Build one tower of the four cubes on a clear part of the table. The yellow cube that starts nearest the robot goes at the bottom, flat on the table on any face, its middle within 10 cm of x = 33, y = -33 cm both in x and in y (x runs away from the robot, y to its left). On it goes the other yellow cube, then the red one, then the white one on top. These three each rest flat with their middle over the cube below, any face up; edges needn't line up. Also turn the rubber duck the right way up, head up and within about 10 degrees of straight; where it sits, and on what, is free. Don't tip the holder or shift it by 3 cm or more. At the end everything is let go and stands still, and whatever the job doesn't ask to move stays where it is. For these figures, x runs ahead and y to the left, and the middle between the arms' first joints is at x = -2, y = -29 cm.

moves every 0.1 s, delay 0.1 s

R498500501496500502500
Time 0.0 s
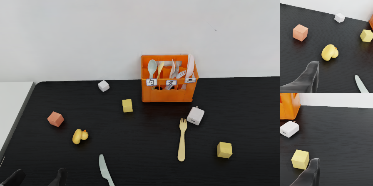C549 R589610290497537593600501503100 L446610288511537592598480496100

R497499502492500504500
R494498506486500507494
R491496509482500509494
R488498515479501509492
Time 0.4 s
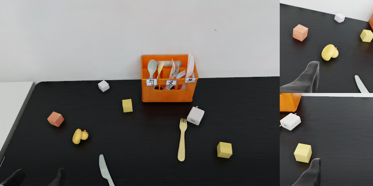C549 R588611290496548588600505502096 L446610288511537592598480496100

R486499519478501509495
R484504522478502507492
R487503518485503504494
R487508520484504501500
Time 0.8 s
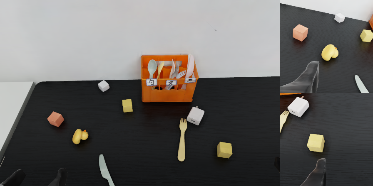C549 R583612296489567573599516500087 L446610288511537592598480496100

R485515523482505499495
R481520527480504498495
R483518523484503498500
R483521521487503496494
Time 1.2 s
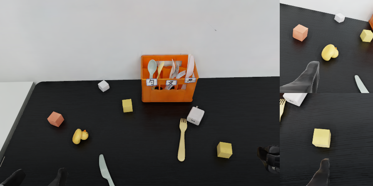C549 R578618303492581558598515491081 L446610288511537592598480496100

R481527519486503495494
R480529519487504495500
R485522515490503495500
R488520511493502495495
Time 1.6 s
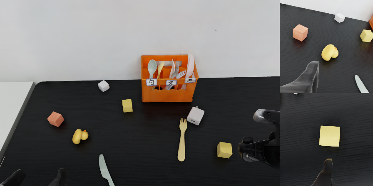C549 R571627308497590544598510486076 L446610288511537592598480496100

R490519509494501495495
R491519507495501495500
R492516507496501496500
R494512506497501496500
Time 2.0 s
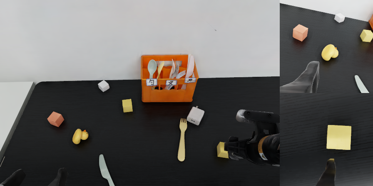C549 R568633310502593537599505484071 L446610288511537592598480496100

R495509505497500497500
R496508505497500497500
R496508504498500497500
R496508504498500497500
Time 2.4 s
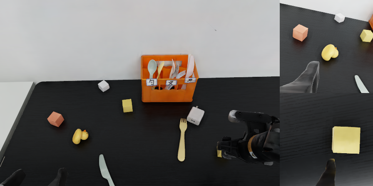C549 R565637312503594535599503483071 L446610288511537592598480496100

R497508503498500497500
R498505503498500497500
R500503503
R501501502
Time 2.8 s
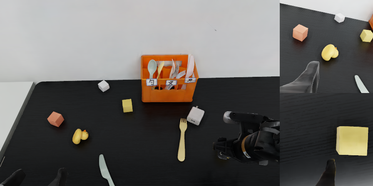C549 R564639312505594533598501483071 L446610288511537592598480496100

hold
hold
hold
hold
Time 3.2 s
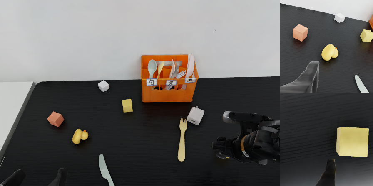C549 R564639313505594532598500483071 L446610288511537592598480496100

hold
hold
hold
R497508508500500500495
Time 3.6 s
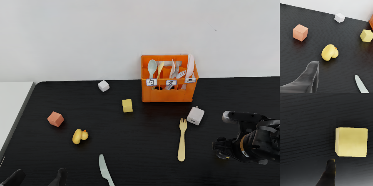C549 R564639313506594532599499483071 L446610288511537592598480496100

R495515514500500500495
R493517516
R495516514
R497514511
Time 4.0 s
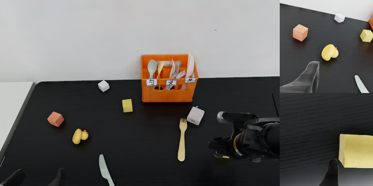C549 R563644316508595531599497483067 L446610288511537592598480496100

R499513508
R500511507501501502500
R500509506501501502500
R500508506
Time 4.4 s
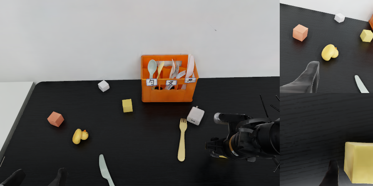C549 R563648318508595531599497483067 L446610288511537592598480496100

R500507505
R499506505501501502495
R499505504501501502495
R499504504501501502495
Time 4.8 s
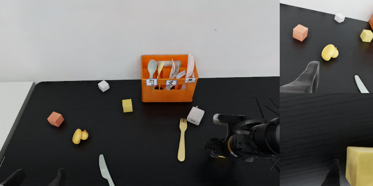C549 R563650319508595531599497483063 L446610288511537592598480496100

R500502503
R500501502501500502494
R500500502501500502495
hold
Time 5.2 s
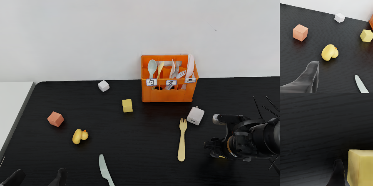C549 R563651319508594532599497483057 L446610288511537592598480496100

hold
hold
hold
R501501498499501500468
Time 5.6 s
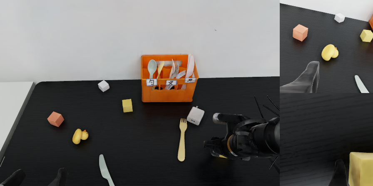C549 R563651320507594533599499483056 L446610288511537592598480496100

R501500499499500500468
R501500499500500500481
R500500499500501500493
R500500499500501500493
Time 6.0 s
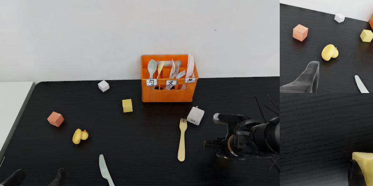C549 R563651320507594532599499483031 L446610288511537592598480496100

R500500500500500500493
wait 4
R500488501501500499490
R499477502502500499490
R488472509503498499490
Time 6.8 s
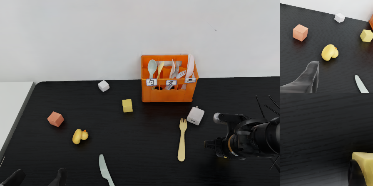C549 R563650320506594533598499483031 L446610288511537592598480496100

R477473516502495499490
R469475520502493499490
R464483521501491499490
R462491519500491499490
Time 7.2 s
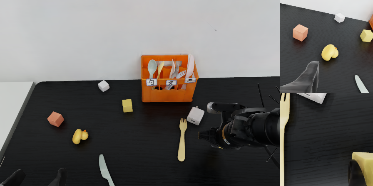C549 R556642325505593536599500487031 L446610288511537592598480496100

R460498519499491498490
R469500513499493498490
R468501511498493499490
R465502511498492499490
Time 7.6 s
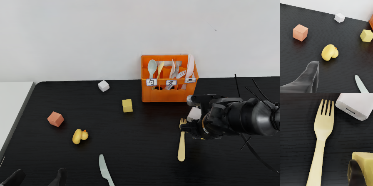C549 R544641330502593537600499497031 L446610288511537592598480496100

R458502512498490500490
R466502509499492500490
R465502507499492500490
R462503506498491500490
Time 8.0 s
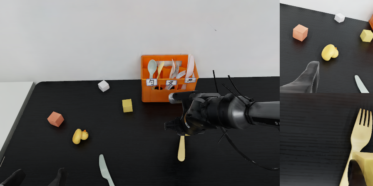C549 R533642334499594535600499506031 L446610288511537592598480496100

R459503505498490500490
R465503503499491500490
R473508501499494500490
R481512500499496499490
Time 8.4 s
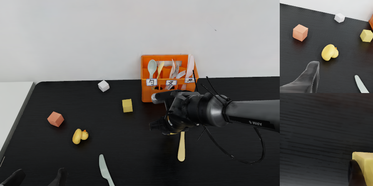C549 R521643336495594534599499516031 L446610288511537592598480496100

R485514500499497500490
R487512500499497500490
R488509501
R487506501
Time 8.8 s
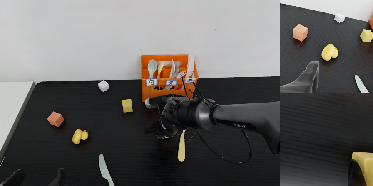C549 R518648335496595532598498519031 L446610288511537592598480496100

R488505501500497501490
R488505501
R488505502501497502490
R488504501501498502490
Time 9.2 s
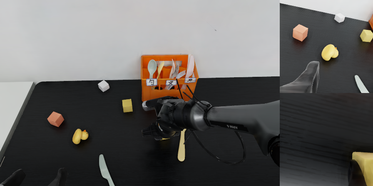C549 R517651335496595531598497520031 L446610288511537592598480496100

R489502501
R491501501
R493500501
R493500501
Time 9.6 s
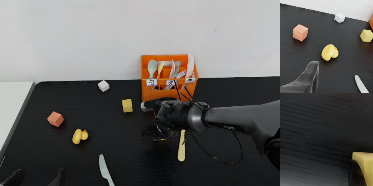C549 R515651335495595531598498521031 L446610288511537592598480496100

R493500501
R495501501
R497500500
hold
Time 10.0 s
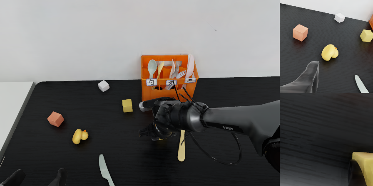C549 R514651336494595532598499522031 L446610288511537592598480496100

hold
hold
hold
R500500500500500500525
R500500500500500500525
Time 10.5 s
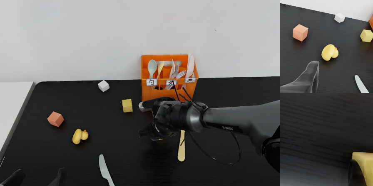C549 R514651336494595532598499522031 L446610288511537592598480496100

R500500500500500500517
hold
hold
hold
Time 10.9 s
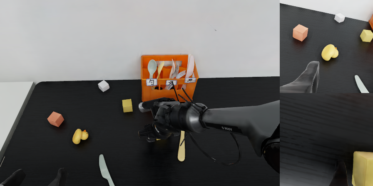C549 R514652335494595532597499522055 L446610288511537592598480496100

hold
R500491500
R501483499
R503465493502501500500
R506451487504501499500
R495461497507502499508
R484478511510503499508
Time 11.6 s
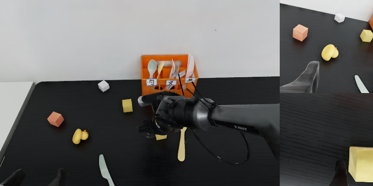C549 R513641334492593535598500522057 L446610288511537592598480496100

R476491522512503499500
R472498527512503500500
R471502528511503500500
R472504528509503500500
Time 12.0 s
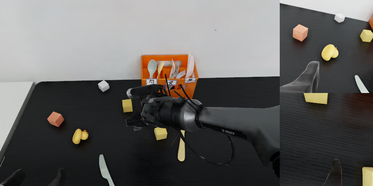C549 R504637341491588547598499520062 L446610288511537592598480496100

R479503522507502499500
R483503518506502499508
R486504516506502499508
R487504515506503499500
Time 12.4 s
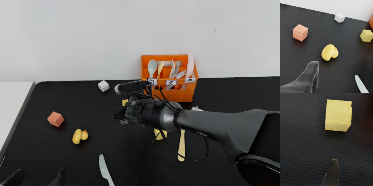C549 R495639348490584554598500518067 L446610288511537592598480496100

R490503513505502499500
R492502510505502499500
R495501508504502499500
R496501507503502499500
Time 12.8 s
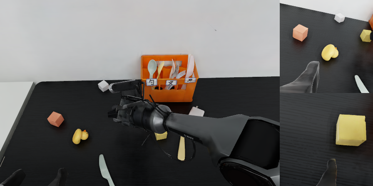C549 R490640352490581558599500517070 L446610288511537592598480496100

R497501507503502498500
R497501507503502498500
R497501506503501498500
R498500505
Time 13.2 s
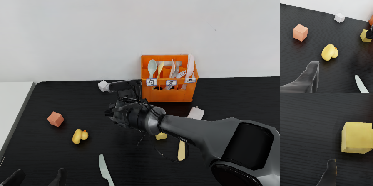C549 R487641354490579561599500516070 L446610288511537592598480496100

R501500503
R503499502
R503499501
R504499501
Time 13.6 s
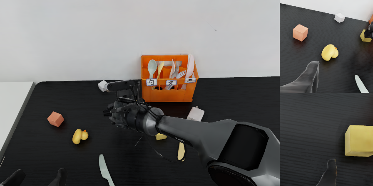C549 R486641354490578561599500516070 L446610288511537592598480496100

R504499501
R503500501
hold
hold
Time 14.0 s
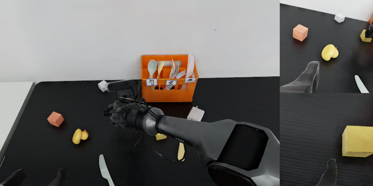C549 R487641355492578562599499515070 L446610288511537592598480496100

hold
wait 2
R499507508
R498513515
R499516517
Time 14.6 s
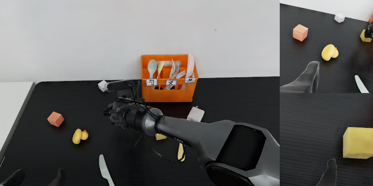C549 R486642356491578562599499515070 L446610288511537592598480496100

R501516516499501500492
R503514515499502500492
R503511513499502501495
R503509511
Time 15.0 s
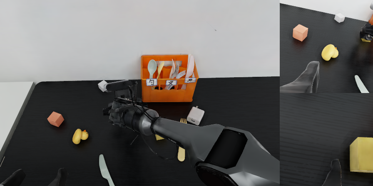C549 R485647360492577563599498516063 L446610288511537592598480496100

R503508509
R503507509
R503506508
R503506506
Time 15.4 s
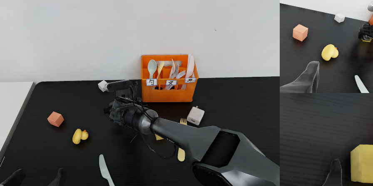C549 R485649363492577563599498515062 L446610288511537592598480496100

R503506505
R503505504
R503503504
R504502503498501500493
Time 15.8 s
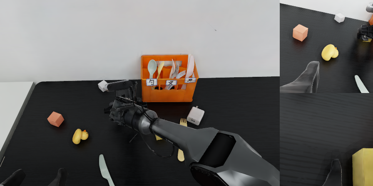C549 R485650364492577563599498515062 L446610288511537592598480496100

R504501503498501500493
R504501502
R504502502
R503501502
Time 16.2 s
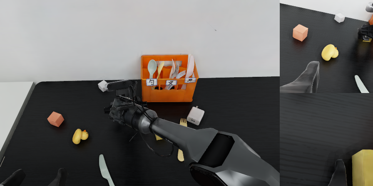C549 R485651364492578562599497515056 L446610288511537592598480496100

R502501501
R501501500500501501467
R500500500500500500467
R499500500500500500481
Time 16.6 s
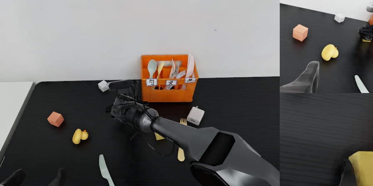C549 R486651364493578562599498514037 L446610288511537592598480496100

R499499500500500500492
R499499500500500500492
R500500500500500500492
hold
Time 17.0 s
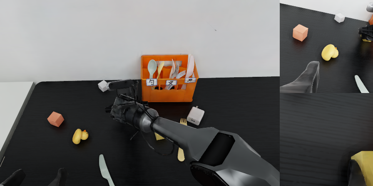C549 R486651364493578562599498514031 L446610288511537592598480496100

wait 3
R499495498
R498490497
R498475493
R499461489501501500490
R508459481504501500490
R516466474506501499490
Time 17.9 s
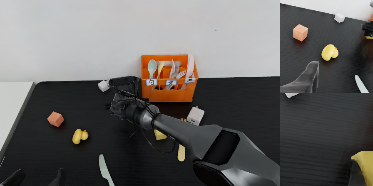C549 R487644363494579561599497513031 L446610288511537592598480496100

R520476474506501500490
R521484474506498501490
R521487471504496502490
R522489468503495502490
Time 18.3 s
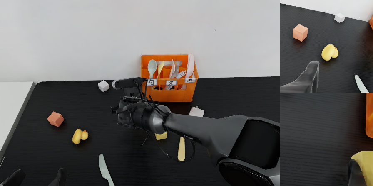C549 R496638354497576565599494511031 L446610288511537592598480496100

R514491476503496502490
R514494474502496502490
R516497471500495502490
R519499467499494502490
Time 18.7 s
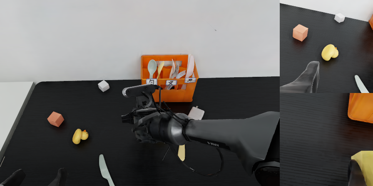C549 R503636345495575566599495514031 L446610288511537592598480496100

R514498473499495502490
R511499476499496502490
R510499478499496502490
R509500480499496502490
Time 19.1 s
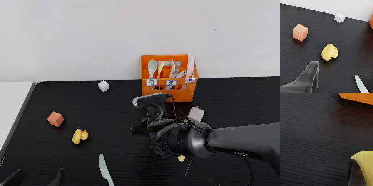C549 R510636337491577564598496518031 L446610288511537592598480496100

R507500483499496502490
R505500486500497501490
R504500487500497501490
R503500489
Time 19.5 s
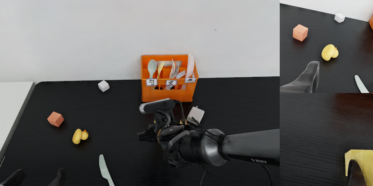C549 R513637332489577562598498519031 L446610288511537592598480496100

R502499490499497501490
R502499490
R502499490
R501500491
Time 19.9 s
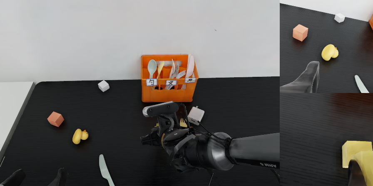C549 R515637330489578562598498520031 L446610288511537592598480496100

R499500494
R498499496
R497498496
R498498496
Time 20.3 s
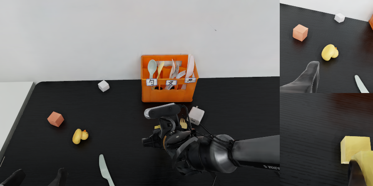C549 R516637329488578561598498521031 L446610288511537592598480496100

R498499497
R498499498
R498499499
R499499499
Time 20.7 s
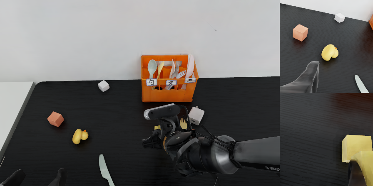C549 R515637328487578561598499522031 L446610288511537592598480496100

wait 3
R500504509
R499507516
R498508520
R500509521500502500490
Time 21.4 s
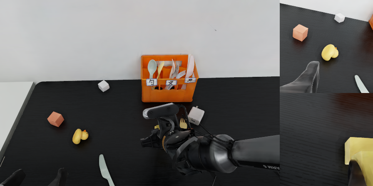C549 R514637329486578561597499523031 L446610288511537592598480496100

R501507519
R500506516
R500505513
R501507509
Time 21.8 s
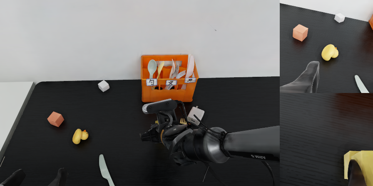C549 R514639334487578561598500522031 L446610288511537592598480496100

R501509506
R501511505
R501510504
R502507504
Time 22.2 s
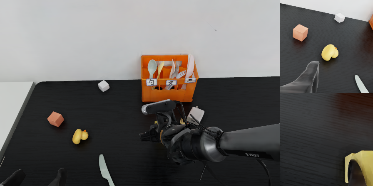C549 R514641335487578561597499522031 L446610288511537592598480496100

R502505504
R503504503
R503504503
R503504503
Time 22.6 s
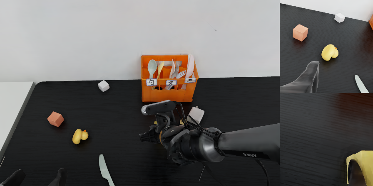C549 R513642335486578562597499522031 L446610288511537592598480496100

R503504503
R503503503
R502502502
R501501502
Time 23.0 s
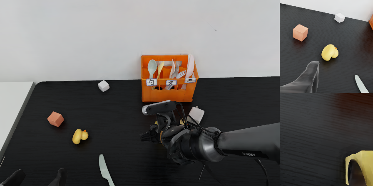C549 R514643336487578561598499522031 L446610288511537592598480496100

hold
hold
hold
hold
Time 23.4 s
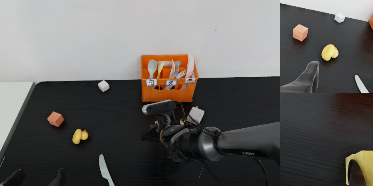C549 R514643336487578562598499521031 L446610288511537592598480496100

R501500500500500500525
R501500500500500500525
R500500500500501500517
hold
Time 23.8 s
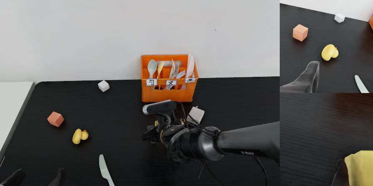C549 R514643336487578561598499521053 L446610288511537592598480496100

hold
R499498499
hold
R501484497 L499497501498500502500
R502469494 L499493503496500504500
R506458492 L498489507493501506495
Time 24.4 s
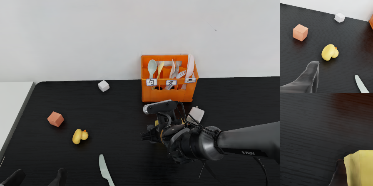C549 R515642336488578561598499520055 L446610288511538592598481496100

R509455490499501499500 L497486510491501508495
R512456490 L497485512490501508500
R510469491 L497489509493501507500
R515473489498501500500 L496491513491502507500
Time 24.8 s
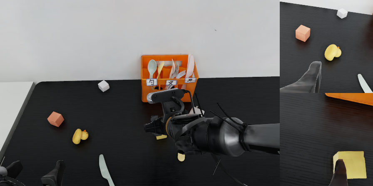C549 R518628334489578561598499518055 L446605290509546588599487496095

R522474487496502501500 L495492517489502508500
R529472483495503500500 L494490522487503509500
R526480486496503499500 L495492518490502508500
R528483483495502500500 L494496521490503507492
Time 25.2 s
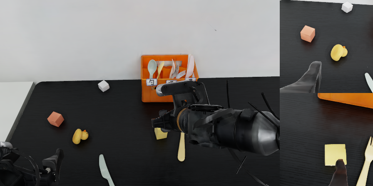C549 R523618330489580559599501516055 L444602296506556582600496495095

R529484479494501501500 L493498526488503506492
R532481475493501502500 L492499531487505507500
R525485480494501501500 L494498525490504505500
R524487477494500502500 L493504527489504504495
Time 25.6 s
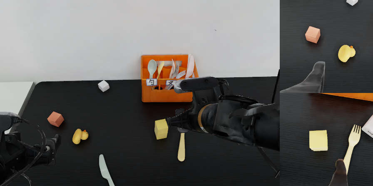C549 R532612324489583554599504514055 L442600304505566575600503491088

R525489472493499503500 L490509531488504504495
R527487467492498504500 L488511537486505505500
R521490473494499503500 L491509529490505503500
R518493471494497504500 L490513528490505502500
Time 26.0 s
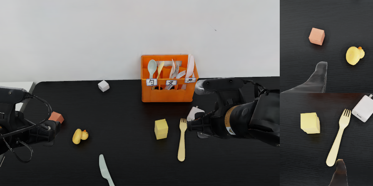C549 R540607316486587548599508513055 L439603315504576565599507485084

R517494466493496506500 L488518529489505502500
R519493461492494507500 L487522533488506502500
R514495468494495505500 L490518526491504502500
R510502468495495506500 L489521524491504501492
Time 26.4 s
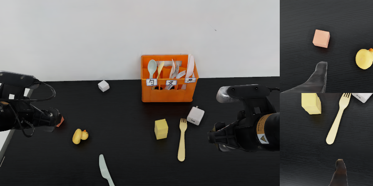C549 R546603305479589541597516516055 L435608325505583555597508478084

R508509466496494508500 L488525524491505500492
R508512462496493509500 L485529527490506500500
R504509472497494508500 L489524520492505500500
R500504486499496506500 L489526519492504499500
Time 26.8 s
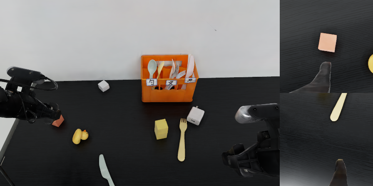C549 R550606293471589534595524521055 L431616333507588547596507472077

R499500497501498504500 L488529519492504499500
R498499501502499502500 L486533520492505499500
R498499502 L489528515493504499500
R498500502 L491525511494504498494
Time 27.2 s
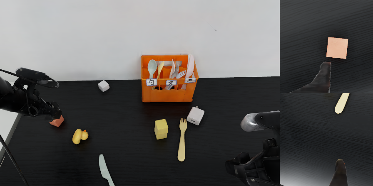C549 R550606291467589532594526522055 L426626339509592539594505467077

R498500501 L493522509495503498494
L494521507495503498500
L495518506496502498500
L496515504496502498500
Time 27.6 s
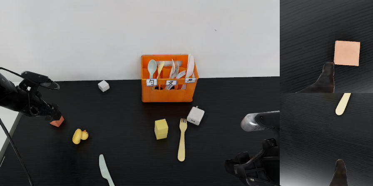C549 R550606291466588533594527523055 L424633343511593534593502463071

L496512504497501498500
L497511503497501498500
L497510502498501498500
L498510502498501498500
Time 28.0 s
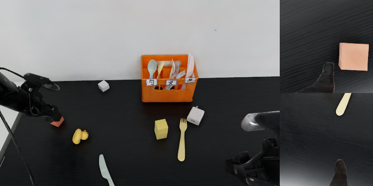C549 R550606291466588533593528522055 L422636344512594532592501462071

L498509502497501499500
L498507502
L499505500
L500503498
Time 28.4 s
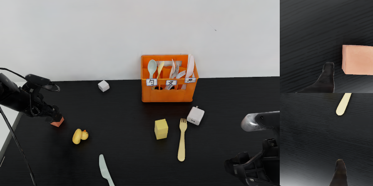C549 R549606291466588533593528522055 L422639345513594531592500461071

L500503498
L500503498
L500502498
L500502498
hold
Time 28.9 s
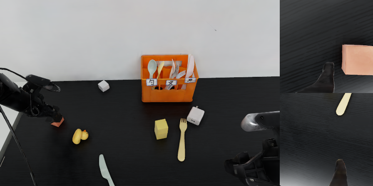C549 R549606291466588533593528522055 L422639345513595530592500460071

hold
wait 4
L500509502500500500491
L501515504500500500491
L501518505501500500495
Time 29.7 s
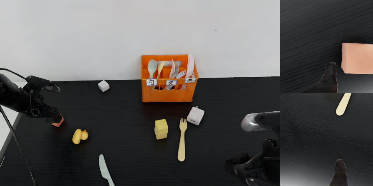C549 R549606291466588533593528522055 L422641345514595528592498461065

L501516507
L502513507
L502511505
L502510504
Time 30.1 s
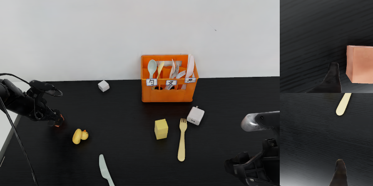C549 R549606291466588533593528522055 L421646346514595528592498461063

L502509504
L503508504
L503506503
L503505503
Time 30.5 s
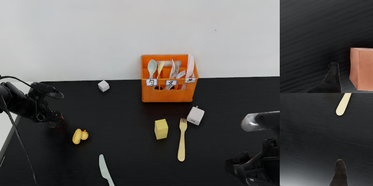C549 R549606291466588533593528522055 L421649346514595529592498462063

L504503503
L504502503
L504501503501500500493
L504501502501500500493
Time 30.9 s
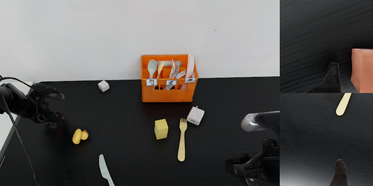C549 R549606291466588533593528522055 L421650347514595529592498462061

L504501502
L504500503
L503500502
hold
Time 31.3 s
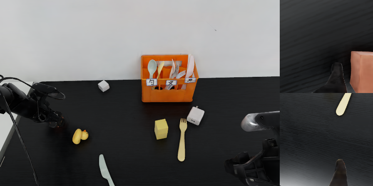C549 R549606291466588533593528522055 L422650347514595529592499462056

L501501500500500500467
L500501499500500500467
L500501499500501500481
L500500499500501500491
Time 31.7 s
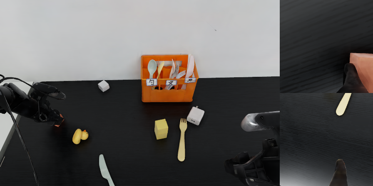C549 R549606291466588533593528522055 L422650348513594530592499462033

L500500499499500500491
L500500499499500500492
hold
hold
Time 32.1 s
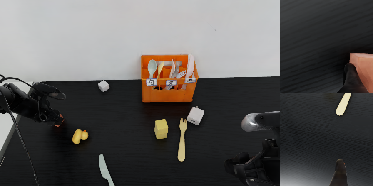C549 R549606291466588533593528522055 L422650348514594530592499461033

hold
hold
L500492500
L500484501
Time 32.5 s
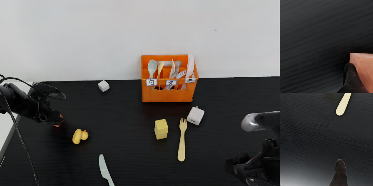C549 R549606291466588533593528522055 L422650347513595530592499461033

L511471504501503500490
L522458507502507500490
L534463510502511500490
L541474509502513500490
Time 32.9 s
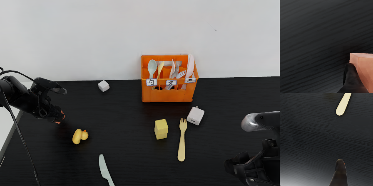C549 R549606291466588533593528522055 L426643348515595528590498457032

L544485508501514500490
L533489506501510500490
L533489506502511500490
L536489504502511500490
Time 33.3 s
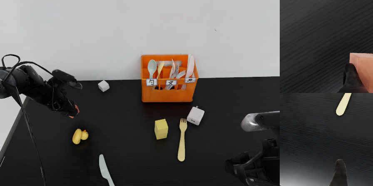C549 R549606291466588533593528522055 L439639350519595525583497445032

L542488504502513500490
L534489504502511500490
L534489502502511500490
L536489500502512500490
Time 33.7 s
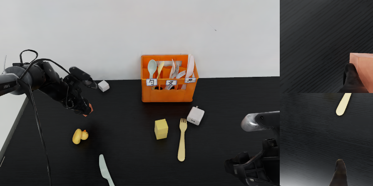C549 R549606291466588533593528522055 L451638350523595523576497435032

L541488499501514500490
L534489499501512500490
L534490497501512500490
L536491495502512500490
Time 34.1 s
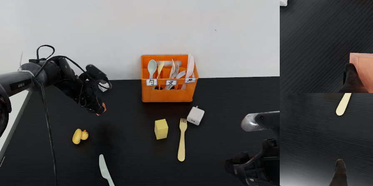C549 R549606291466588533593528522055 L463635350526595519567497426032

L541490494502514500490
L533491495502511500490
L533490493502511500490
L535490491501512500490
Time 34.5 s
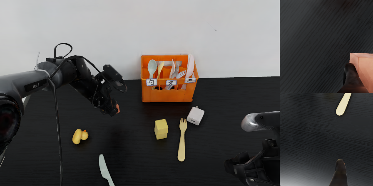C549 R549606291466588533593528522055 L475634348528595516557497418032

L540489489501514500490
L533490491501511500490
L532491489501512500490
L533491487501512500490
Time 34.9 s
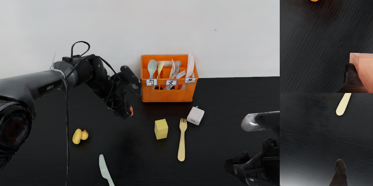C549 R549606291466588533593528522055 L487632344530595512546497411032

L537491485502513500490
L531492487502511500490
L527492488501510500490
L522492490501509499490
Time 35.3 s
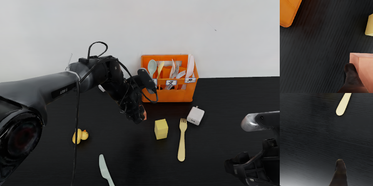C549 R549606291466588533593528522055 L497630339531595509534498406032

L520492491501508499490
L517494491501507499490
L515494493501506499490
L513495494501505499490
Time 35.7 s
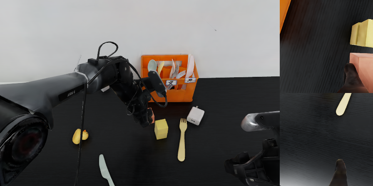C549 R549606291466588533593528522055 L503629336531595507527498404032

L511494496501504499490
L510495496501503499490
L510495496501503499490
L510495496501503500490
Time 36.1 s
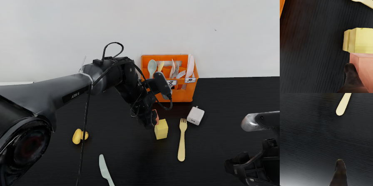C549 R549606291466588533593528522055 L506629334532595506523498403032

L508495498501503500490
L505496499
L502497500
L501497501
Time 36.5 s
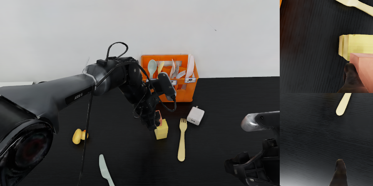C549 R549606291466588533593528522055 L508628333532595505520498402032

L501497501
L502497501
L501498501
hold
hold
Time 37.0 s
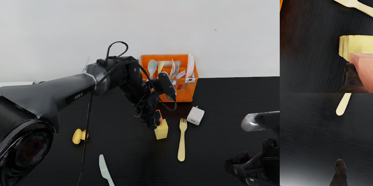C549 R549606291466588533593528522055 L508628333532595505520499402032

hold
L507503501
L511506501
L513508501500499500490
L512509501
L510508503
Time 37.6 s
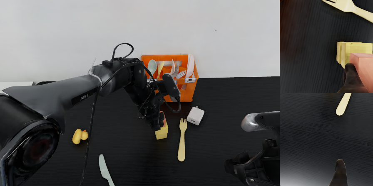C549 R549606291466588533593528522055 L511629333532595504519498402032

L507505504
L504506504
L502507503
L501509503
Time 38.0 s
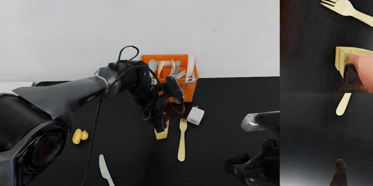C549 R549606291466588533593528522055 L513631333531595504520498402032

L500510502
L500508501
L500506500
L500505500
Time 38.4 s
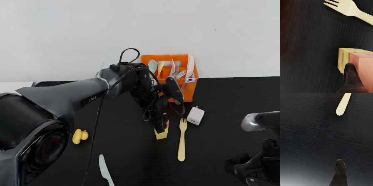C549 R549606291466588533593528522055 L513632334531595505520499402032

L500504500
L500504500
L500504499
L500503499
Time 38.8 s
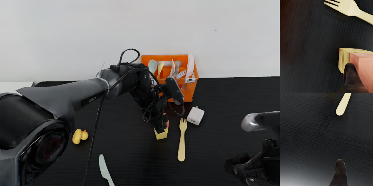C549 R549606291466588533593528522055 L513633334532595506521499402032

hold
hold
hold
L500501500500500500525
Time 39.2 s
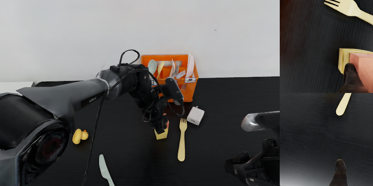C549 R549606291466588533593528522055 L513633334532595506521499402032

L500501500500500500525
L500500500500500500517
hold
L501497501
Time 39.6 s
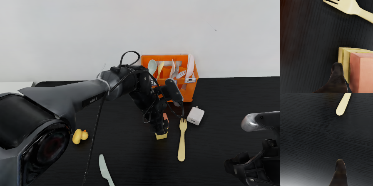C549 R549606291466588533593528522055 L513634334531595505521498402056

L500497501
L500498501
L499487500
L498477500
L490459493
L481444486500499499500
L470450483499498496500
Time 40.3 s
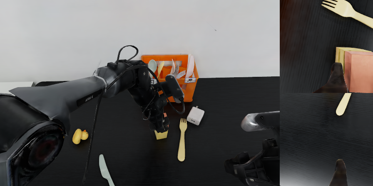C549 R549606291466588533593528522055 L513627332533594505520499402056

L462463483498496493500
L466479487497496493500
L471493504498494489506
L473501519500492485506
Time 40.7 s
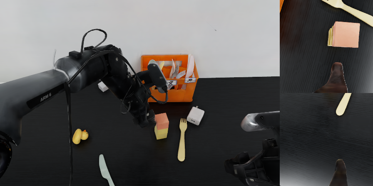C549 R549606291466588533593528522055 L503615328539592505524495403057

L479504522501493486500
L478505528503491487500
L477507531503490488500
L475510533503489488500
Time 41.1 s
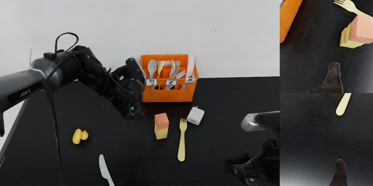C549 R549606291466588533593528522055 L496616335552585510531493405061

L471512535504488490505
L469512534504488491505
L468512534505488492500
L475509525503491494500
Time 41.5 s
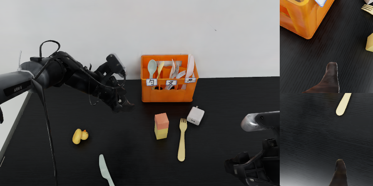C549 R549606291466588533593528522055 L487619346559578522542493410065

L475509524503490495500
L472510525503490496500
L468512528504489495500
L472510524504490496500
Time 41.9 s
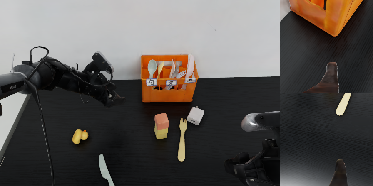C549 R549606291466588533593528522055 L479623354560573532552494415065

L472510525504490497505
L471511526504490498505
L468513529504490498500
L472510524503491498500
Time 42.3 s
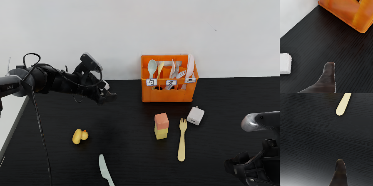C549 R549606291466588533593528522055 L470627362559570541560496420070

L473511525503492498500
L473513527503492498500
L471516529503491499500
L475513524503492499500
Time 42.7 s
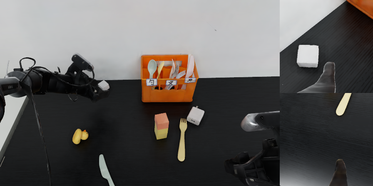C549 R549606291466588533593528522055 L462632370556568548567497426070

L482513522502494499500
L488512520502496499500
L491512519
L492511516
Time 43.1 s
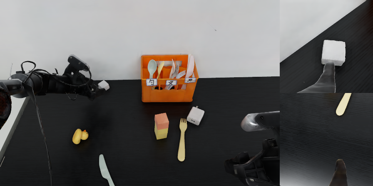C549 R549606291466588533593528522055 L457637376553567553572498430070

L492508514501498500500
L493506511
L493505510
L494504509
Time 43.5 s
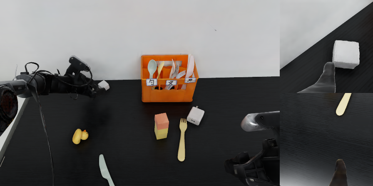C549 R549606291466588533593528522055 L456640380552567554572499431070

L494504509501498499500
L494504508
L494503507
L494501505
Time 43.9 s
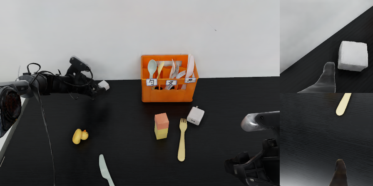C549 R549606291466588533593528522055 L456643382552566554573499432070

L495499503
L495498502
L495498502
L495498502
L496499502
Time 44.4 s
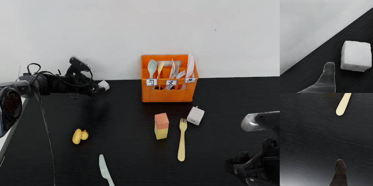C549 R549606291466588533593528522055 L455643383551566555573499432070

L498499501
hold
hold
hold
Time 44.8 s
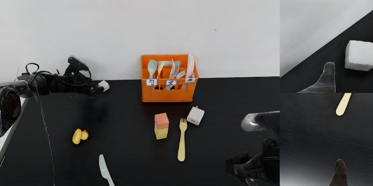C549 R549606291466588533593528522055 L454643383551566555574500433070

L507498498497500498500
L512496496494501497500
L521493491488501496500
L529492485482501496500
L533495481478499498500
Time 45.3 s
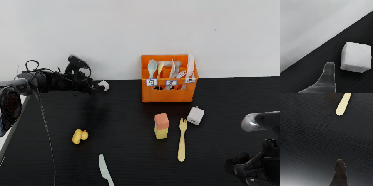C549 R549606291466588533593528522055 L456642382553568551575491434070

L533495479476498500500
L526497480476495503500
L519499481477492505500
L513501483479489508500
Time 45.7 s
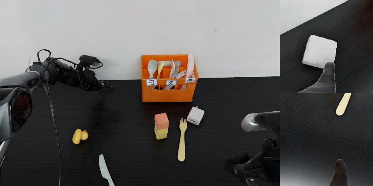C549 R549606291466588533593528522055 L465642377552579533577473442070

L509503485481488510500
L506503488483486511500
L503503491485484512500
L500505493487482514500
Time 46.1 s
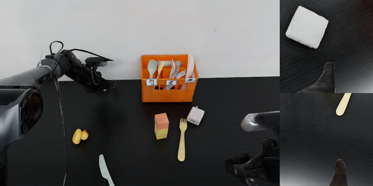C549 R549606291466588533593528522055 L468643372542588522585470458070

L498506495489482515500
L497507496491481515500
L496507498493480515500
L494504501496479515500
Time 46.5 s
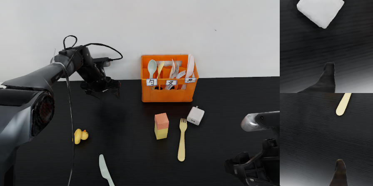C549 R549606291466588533593528522055 L468644370523596515597480483070

L493502503499479515500
L493500505501479515500
L493499507503479515500
L493497508506479515500
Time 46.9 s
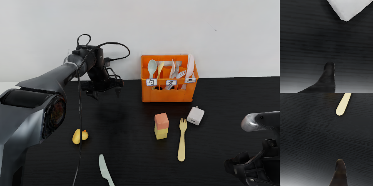C549 R549606291466588533593528522055 L466645371504599515600495507070

L493496509508479514500
L494494511510479513500
L494493513512479512500
L495493513514480511500
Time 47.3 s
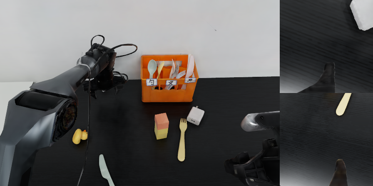C549 R549606291466588533593528522055 L464644374485597521595508531070

L496493514515481510500
L498494516517482509500
L500494517519483509500
L503495518520485508500
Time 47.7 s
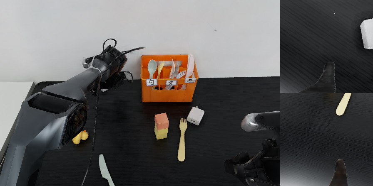C549 R549606291466588533593528522055 L462643377471591529585512551070

L505494518522486506500
L501501519517491504491
L498507519512496502491
L496511517506500502495
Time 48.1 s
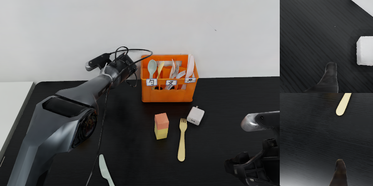C549 R549606291466588533593528522055 L462644382457581540573505568064

L496511514504501502500
L494508513504500501500
L494504512504500501500
L495503511504501501500
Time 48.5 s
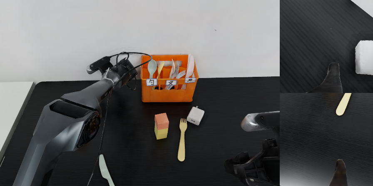C549 R549606291466588533593528522055 L461649385456580541572504569062

L496502511504501501500
L497502510503501501500
L498501509503502501500
L498501508502502501500
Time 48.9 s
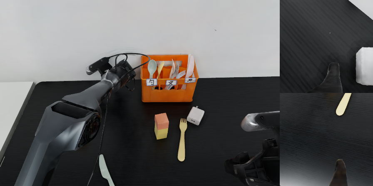C549 R549606291466588533593528522055 L460651387456579542572503569062

L498499507502502501500
L499498506502502502500
L499498505502502501492
L500498504502502501492
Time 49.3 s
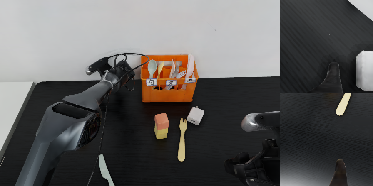C549 R549606291466588533593528522055 L459652388456579542572503570060

L500498504502502502500
L500498504501502502500
L499498503
L500499502
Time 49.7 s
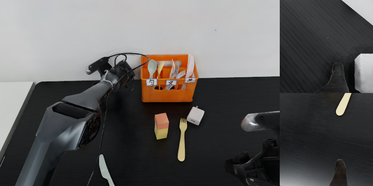C549 R549606291466588533593528522055 L459651388456578543572503569055

L501499501501501500468
L501498501501501500468
L500499500500500500481
L500499499500500500490
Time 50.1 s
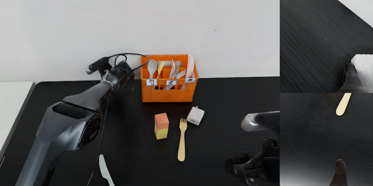C549 R549606291466588533593528522055 L459652389456578544573503568033

L500499499500500500490
L500499500500500500490
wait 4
L499486497
L498473493
L506457481500501499490
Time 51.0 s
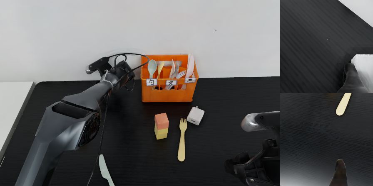C549 R549606291466588533593528522055 L459650388456578544573503568033

L515447471501503499490
L524449459500504499490
L533456451500506499490
L534467454501507500490
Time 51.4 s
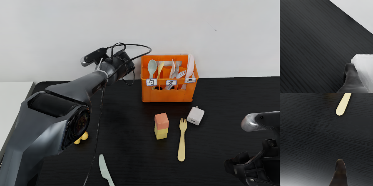C549 R549606291466588533593528522055 L462634379457578545575503566033

L530475460501506500490
L526480465501506500490
L519486475501504500490
L520487476501505500490
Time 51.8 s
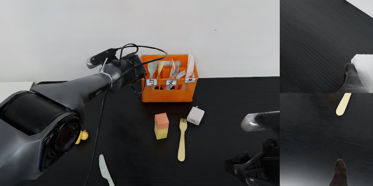C549 R549606291466588533593527522055 L471625365461578548580503561033

L523487473501506500490
L526485468500507500490
L522488475501506500490
L522488475501506500490
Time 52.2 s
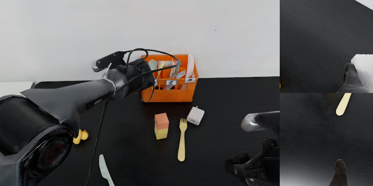C549 R549606291466588533593527522055 L479620356464578551584502555033

L522489472500506500490
L526488467500507500490
L521490473500505501490
L521492473500506501490
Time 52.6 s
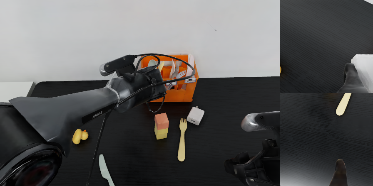C549 R549606291466588533593527522055 L486616348469578554588501548033

L522493470500506501490
L525492466500508501490
L521493473500506500490
L523497475500507500490
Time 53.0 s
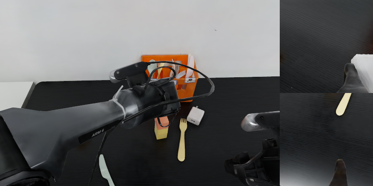C549 R549606291466588533593527522055 L494614338474578557592502540033

L526500475500508501490
L530503472500509501490
L525502477501507501490
L522505484501505501490
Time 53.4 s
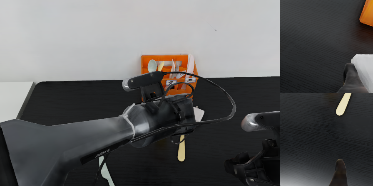C549 R549606291466588533593527522055 L503614330480578559595501531033

L519507491501504501490
L518509494501504501490
L517511496500503501490
L516510497500503500490
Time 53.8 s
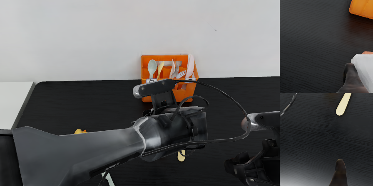C549 R549606291466588533593527522055 L509615327482578560597502526033

L515508497
L513507497501503500490
L513506498
L513506498501503500490
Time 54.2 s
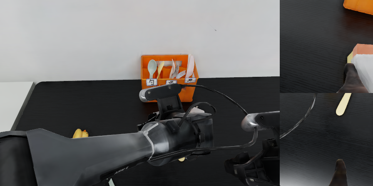C549 R549606291466588533593527522055 L512617326484578561597502524033

L512507498
L510506499
L508504499
L506503500
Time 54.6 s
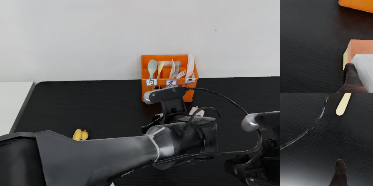C549 R549606291466588533593527522055 L514619325485578561598502522033

L505502500
L505502500
L505503500
L504502500
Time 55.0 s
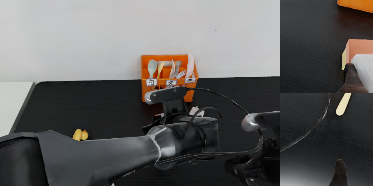C549 R549606291466588533593527522055 L515619325485577561598501522033

L502501500
hold
hold
hold
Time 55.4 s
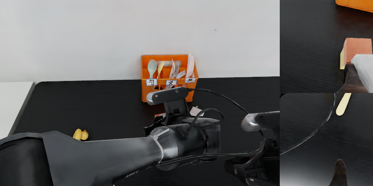C549 R549606291466588533593527522055 L516619325485577562598501521033

hold
L498504509
L496507517
L495509522
L494508522
L495506519
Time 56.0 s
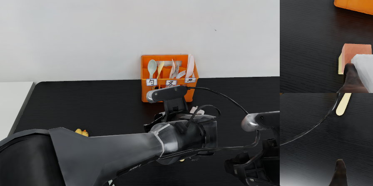C549 R549606291466588533593527522055 L516621328486577562598501522033

L496504515
L496503512
L496505508
L497507506
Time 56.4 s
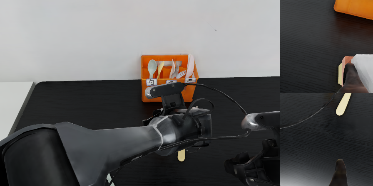C549 R549606291466588533593527522055 L515623333486577562598501522033

L497508504
L497508503
L496506502
L495505502
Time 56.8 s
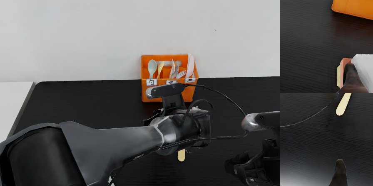C549 R549606291466588533593527522055 L516625334486577562598501520033

L494504501
L494503501
L494503501
L495502501
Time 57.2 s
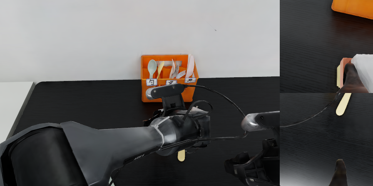C549 R549606291466588533593527522055 L516625334486577562598501520033

L495502501
L497501501
hold
hold
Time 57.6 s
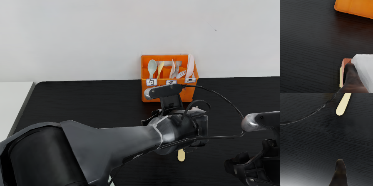C549 R549606291466588533593527522055 L514626335486577562598501521033

hold
hold
L500500500499500500525
L500500500499500500525
L500500500500500500517
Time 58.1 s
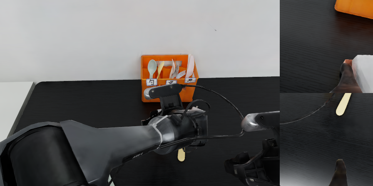C549 R549606291466588533593527522055 L514626335485577562598501521040

hold
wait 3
L502490497
L502481495
L500460494500500502500
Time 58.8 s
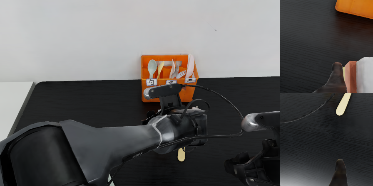C549 R549606291466588533593527522055 L514626335485578561598502521056

L500441492500501503500
L492447495497506509500
L484463498495510514500
L477484501493513518500
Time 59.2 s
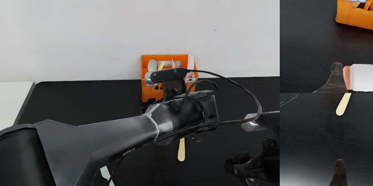C549 R549606291466588533593527522055 L513611334483578561598507518056

L474495503492513520500
L472500504491513520505
L472503503491513520505
L471505502490513519500
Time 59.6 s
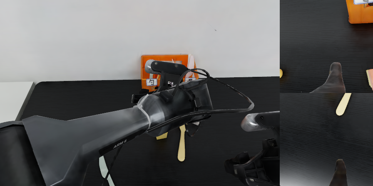C549 R549606291466588533593527522055 L506610335476579557596529500059

L472506501490514519500
L472506501489514519500
L472506500489514518500
L471506500489514518505
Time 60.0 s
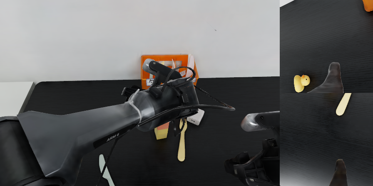C549 R549606291466588533593527522055 L498613336468579552586547480061

L471506499488514518505
L472506499488514517500
L472505499487514517500
L472506498487514517500
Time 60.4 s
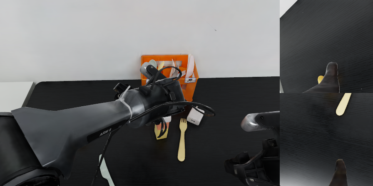C549 R549606291466588533593527522055 L489616336461579547570558460065

L472506497487514517500
L472506496486513516505
L472506497486513516505
L472506497485514516500
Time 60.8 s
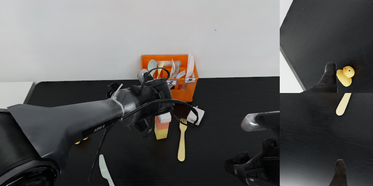C549 R549606291466588533593527522055 L481619335455579542552561440068

L472507495484514515500
L472508495484514515500
L472509494484513515500
L472509493483513515505
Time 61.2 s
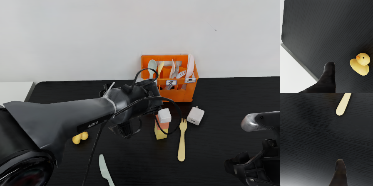C549 R549606291466588533593527522055 L473622334449578536531556423069

L473510493482513514505
L472512493481513514500
L472515492481513514500
L473518491480512514500
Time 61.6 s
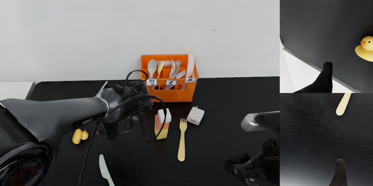C549 R549606291466588533593527522055 L465625333443577529512543410074

L475519491481511514500
L482514494486508510500
L485513494489505508500
L488513495491503507500
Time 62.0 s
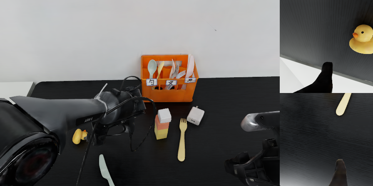C549 R549606291466588533593527522055 L459630330438575522497526404074

L489514495492502506500
L490513496493502506500
L491510496495501505500
L492509496495501505500
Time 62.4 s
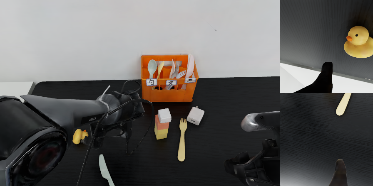C549 R549606291466588533593527522055 L456634329435574518493519402074

L493509497495501505500
L493509497495501505500
L493507497496501504500
L494503498497500503500
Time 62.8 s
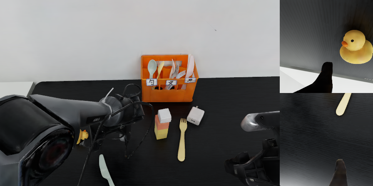C549 R549606291466588533593527522055 L455637329433573516492514401074

L495501499498500503500
L495500499
L496500499
L496499499
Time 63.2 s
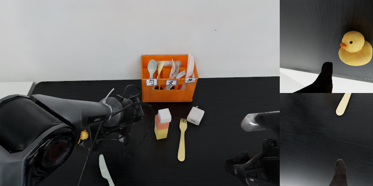C549 R549606291466588533593527522055 L455638329433572515492513401074

L496499499
L497499499
hold
hold
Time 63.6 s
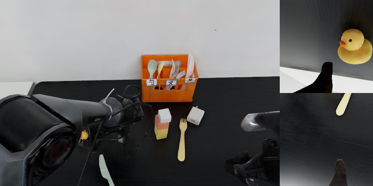C549 R549606291466588533593527522055 L454638328431571515492512401074

hold
hold
L493508503500500498492
L488514504500500497492
L486518505500500497495
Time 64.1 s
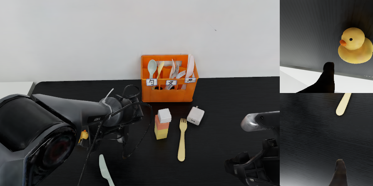C549 R549606291466588533593527522055 L453638329431571514492512401069

L488518505500500497500
L491516504500500497500
L493513503501500497500
L494511502501500497500
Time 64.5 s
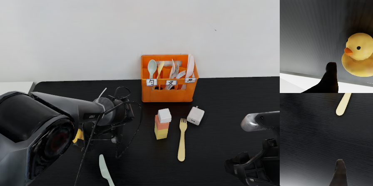C549 R549606291466588533593527522055 L448643330433573513492511401066

L495510502
L496509502
L497508501
L498507500
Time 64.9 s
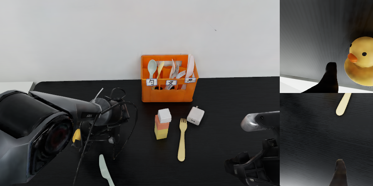C549 R549606291466588533593527522055 L446646331434573514492512401066

L498506500
L499505500
L500505500
L501504500500499498493
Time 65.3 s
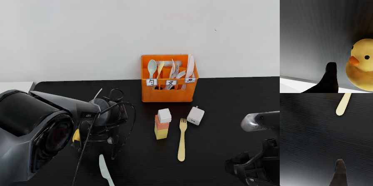C549 R549606291466588533593527522055 L445647331434573514492512401066

L501503499500499498493
L502503499
L502502499
L502502499
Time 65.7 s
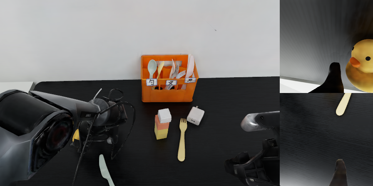C549 R549606291466588533593527522055 L445647331434574514493512401060

L502502499
L501501499500500499478
L500500499500500499478
L500500499500500500488
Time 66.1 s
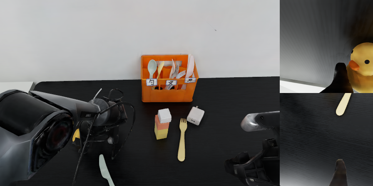C549 R549606291466588533593527522055 L445648331435574514493512401047

L500500500500500500494
L500499500500500500494
L500499500500500500494
L500499500500500500504
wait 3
L500488501
L500478501501500500500
L502475510505499493500
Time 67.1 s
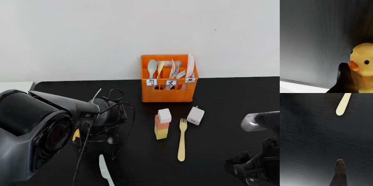C549 R549606291466588533593527522055 L445647331435575514493512401044

L504477519509497487500
L506486528513496482500
L508493534515496480500
L508498538518497479500
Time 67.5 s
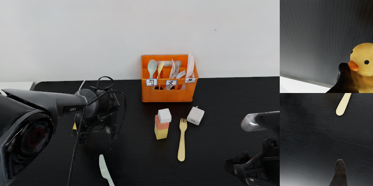C549 R549606291466588533593527522055 L446641336445581518499520402044

L508500540519496480500
L508500541520495480500
L507500540520495481500
L506499540520496481500
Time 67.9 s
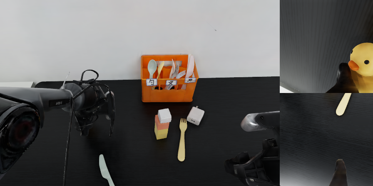C549 R549606291466588533593527522055 L447642346461587530511537408044

L506500539519496480500
L507501535517497479500
L508503532516497479500
L509504528514497478500
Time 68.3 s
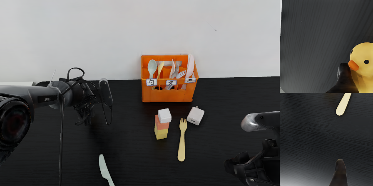C549 R549606291466588533593527522055 L448642358478586546526551418044

L510503525513497477500
L511502522512498476500
L511502520511498476500
L513501516509499475500
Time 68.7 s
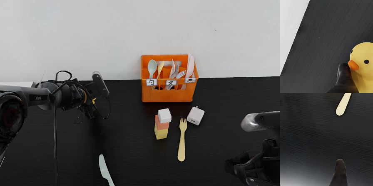C549 R549606291466588533593527522055 L450643365496581558543554427044

L514501513508500475500
L514500510506500473500
L514499508505499473500
L514498505503501473500
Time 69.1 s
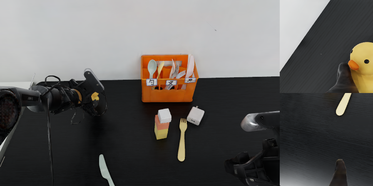C549 R549606291466588533593527522055 L452644369516575565558546433044

L515498502503501473500
L514498500502501472500
L513497499502502472500
L510497499502502472500
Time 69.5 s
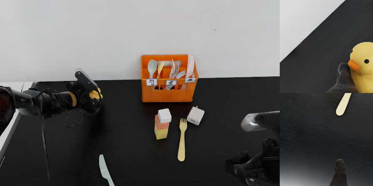C549 R549606291466588533593527522055 L455643370535565567569530435044

L508497498503502472500
L504497499505501473500
L500498499506499473500
L499503501505499479500
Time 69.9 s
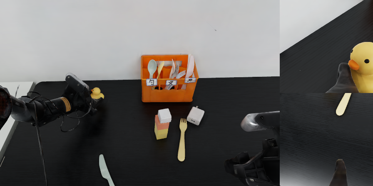C549 R549606291466588533593527522055 L457644370552550569575511435043

L499507501504499486500
L500509501503499492500
L500507503504500495500
L500505503504500496500
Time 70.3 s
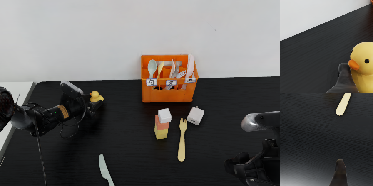C549 R549606291466588533593527522055 L456647369557541571578501437043

L500504504504500496500
L499503504503500496500
L499503505504500496500
L499502504503500496500
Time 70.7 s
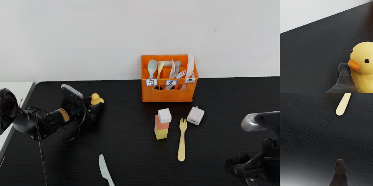C549 R549606291466588533593527522055 L456650369558538572578499437043

L500500504503500497500
L500498503
L500498503
L500498503
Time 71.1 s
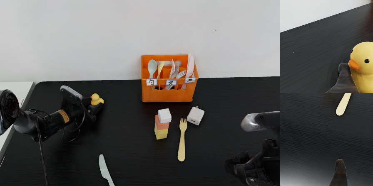C549 R549606291466588533593527522055 L456651369559536572578498437043

L500498503
L500498503
L500498502
hold
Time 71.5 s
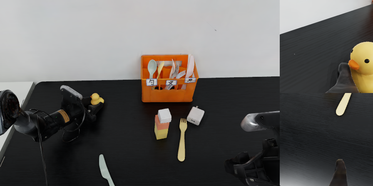C549 R549606291466588533593527522055 L456651370559535573578498437043

hold
L500499500500500500533
L500499500500500500533
L500500500500500500521
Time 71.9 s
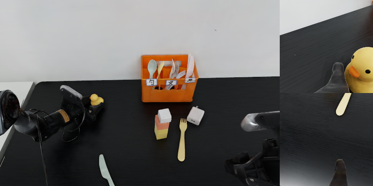C549 R549606291466588533593527522055 L456651370559535573578499437063

hold
hold
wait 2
L487486484
L473473469
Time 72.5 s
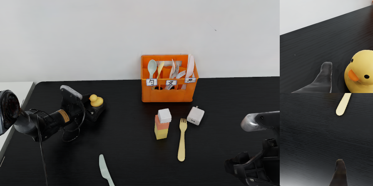C549 R549606291466588533593527522055 L455650370559535573578498437075

L469455462
L474443463
L488458475
L498478486
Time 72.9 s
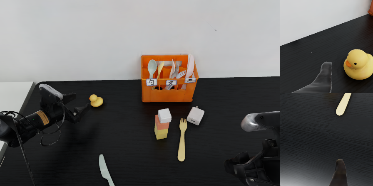C549 R549606291466588533593527522055 L445636360558534574579500439075

L503495493
L504501495
L505500496
L504500497
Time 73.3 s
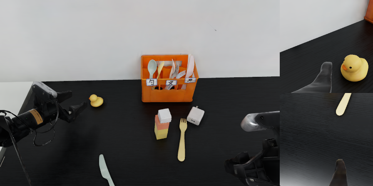C549 R549606291466588533593527522055 L444633358558534574579499438075

L502500498
hold
hold
hold
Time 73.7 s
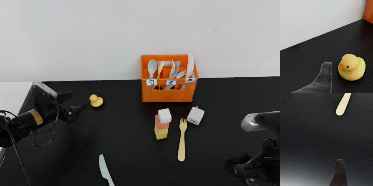C549 R549606291466588533593527522055 L445633358559534573578499438075

hold
hold
hold
hold
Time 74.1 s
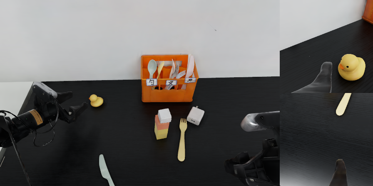C549 R549606291466588533593527522055 L445633358559534573578499438075

hold
hold
hold
hold
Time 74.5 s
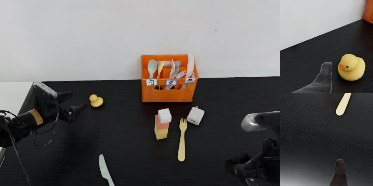C549 R549606291466588533593527522055 L445633358559534573578499438075

hold
hold
hold
hold
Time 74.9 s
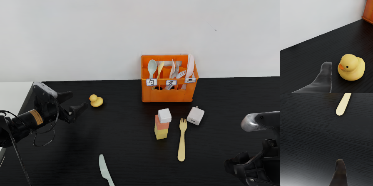C549 R549606291466588533593527522055 L445633358559534573578499438075

done
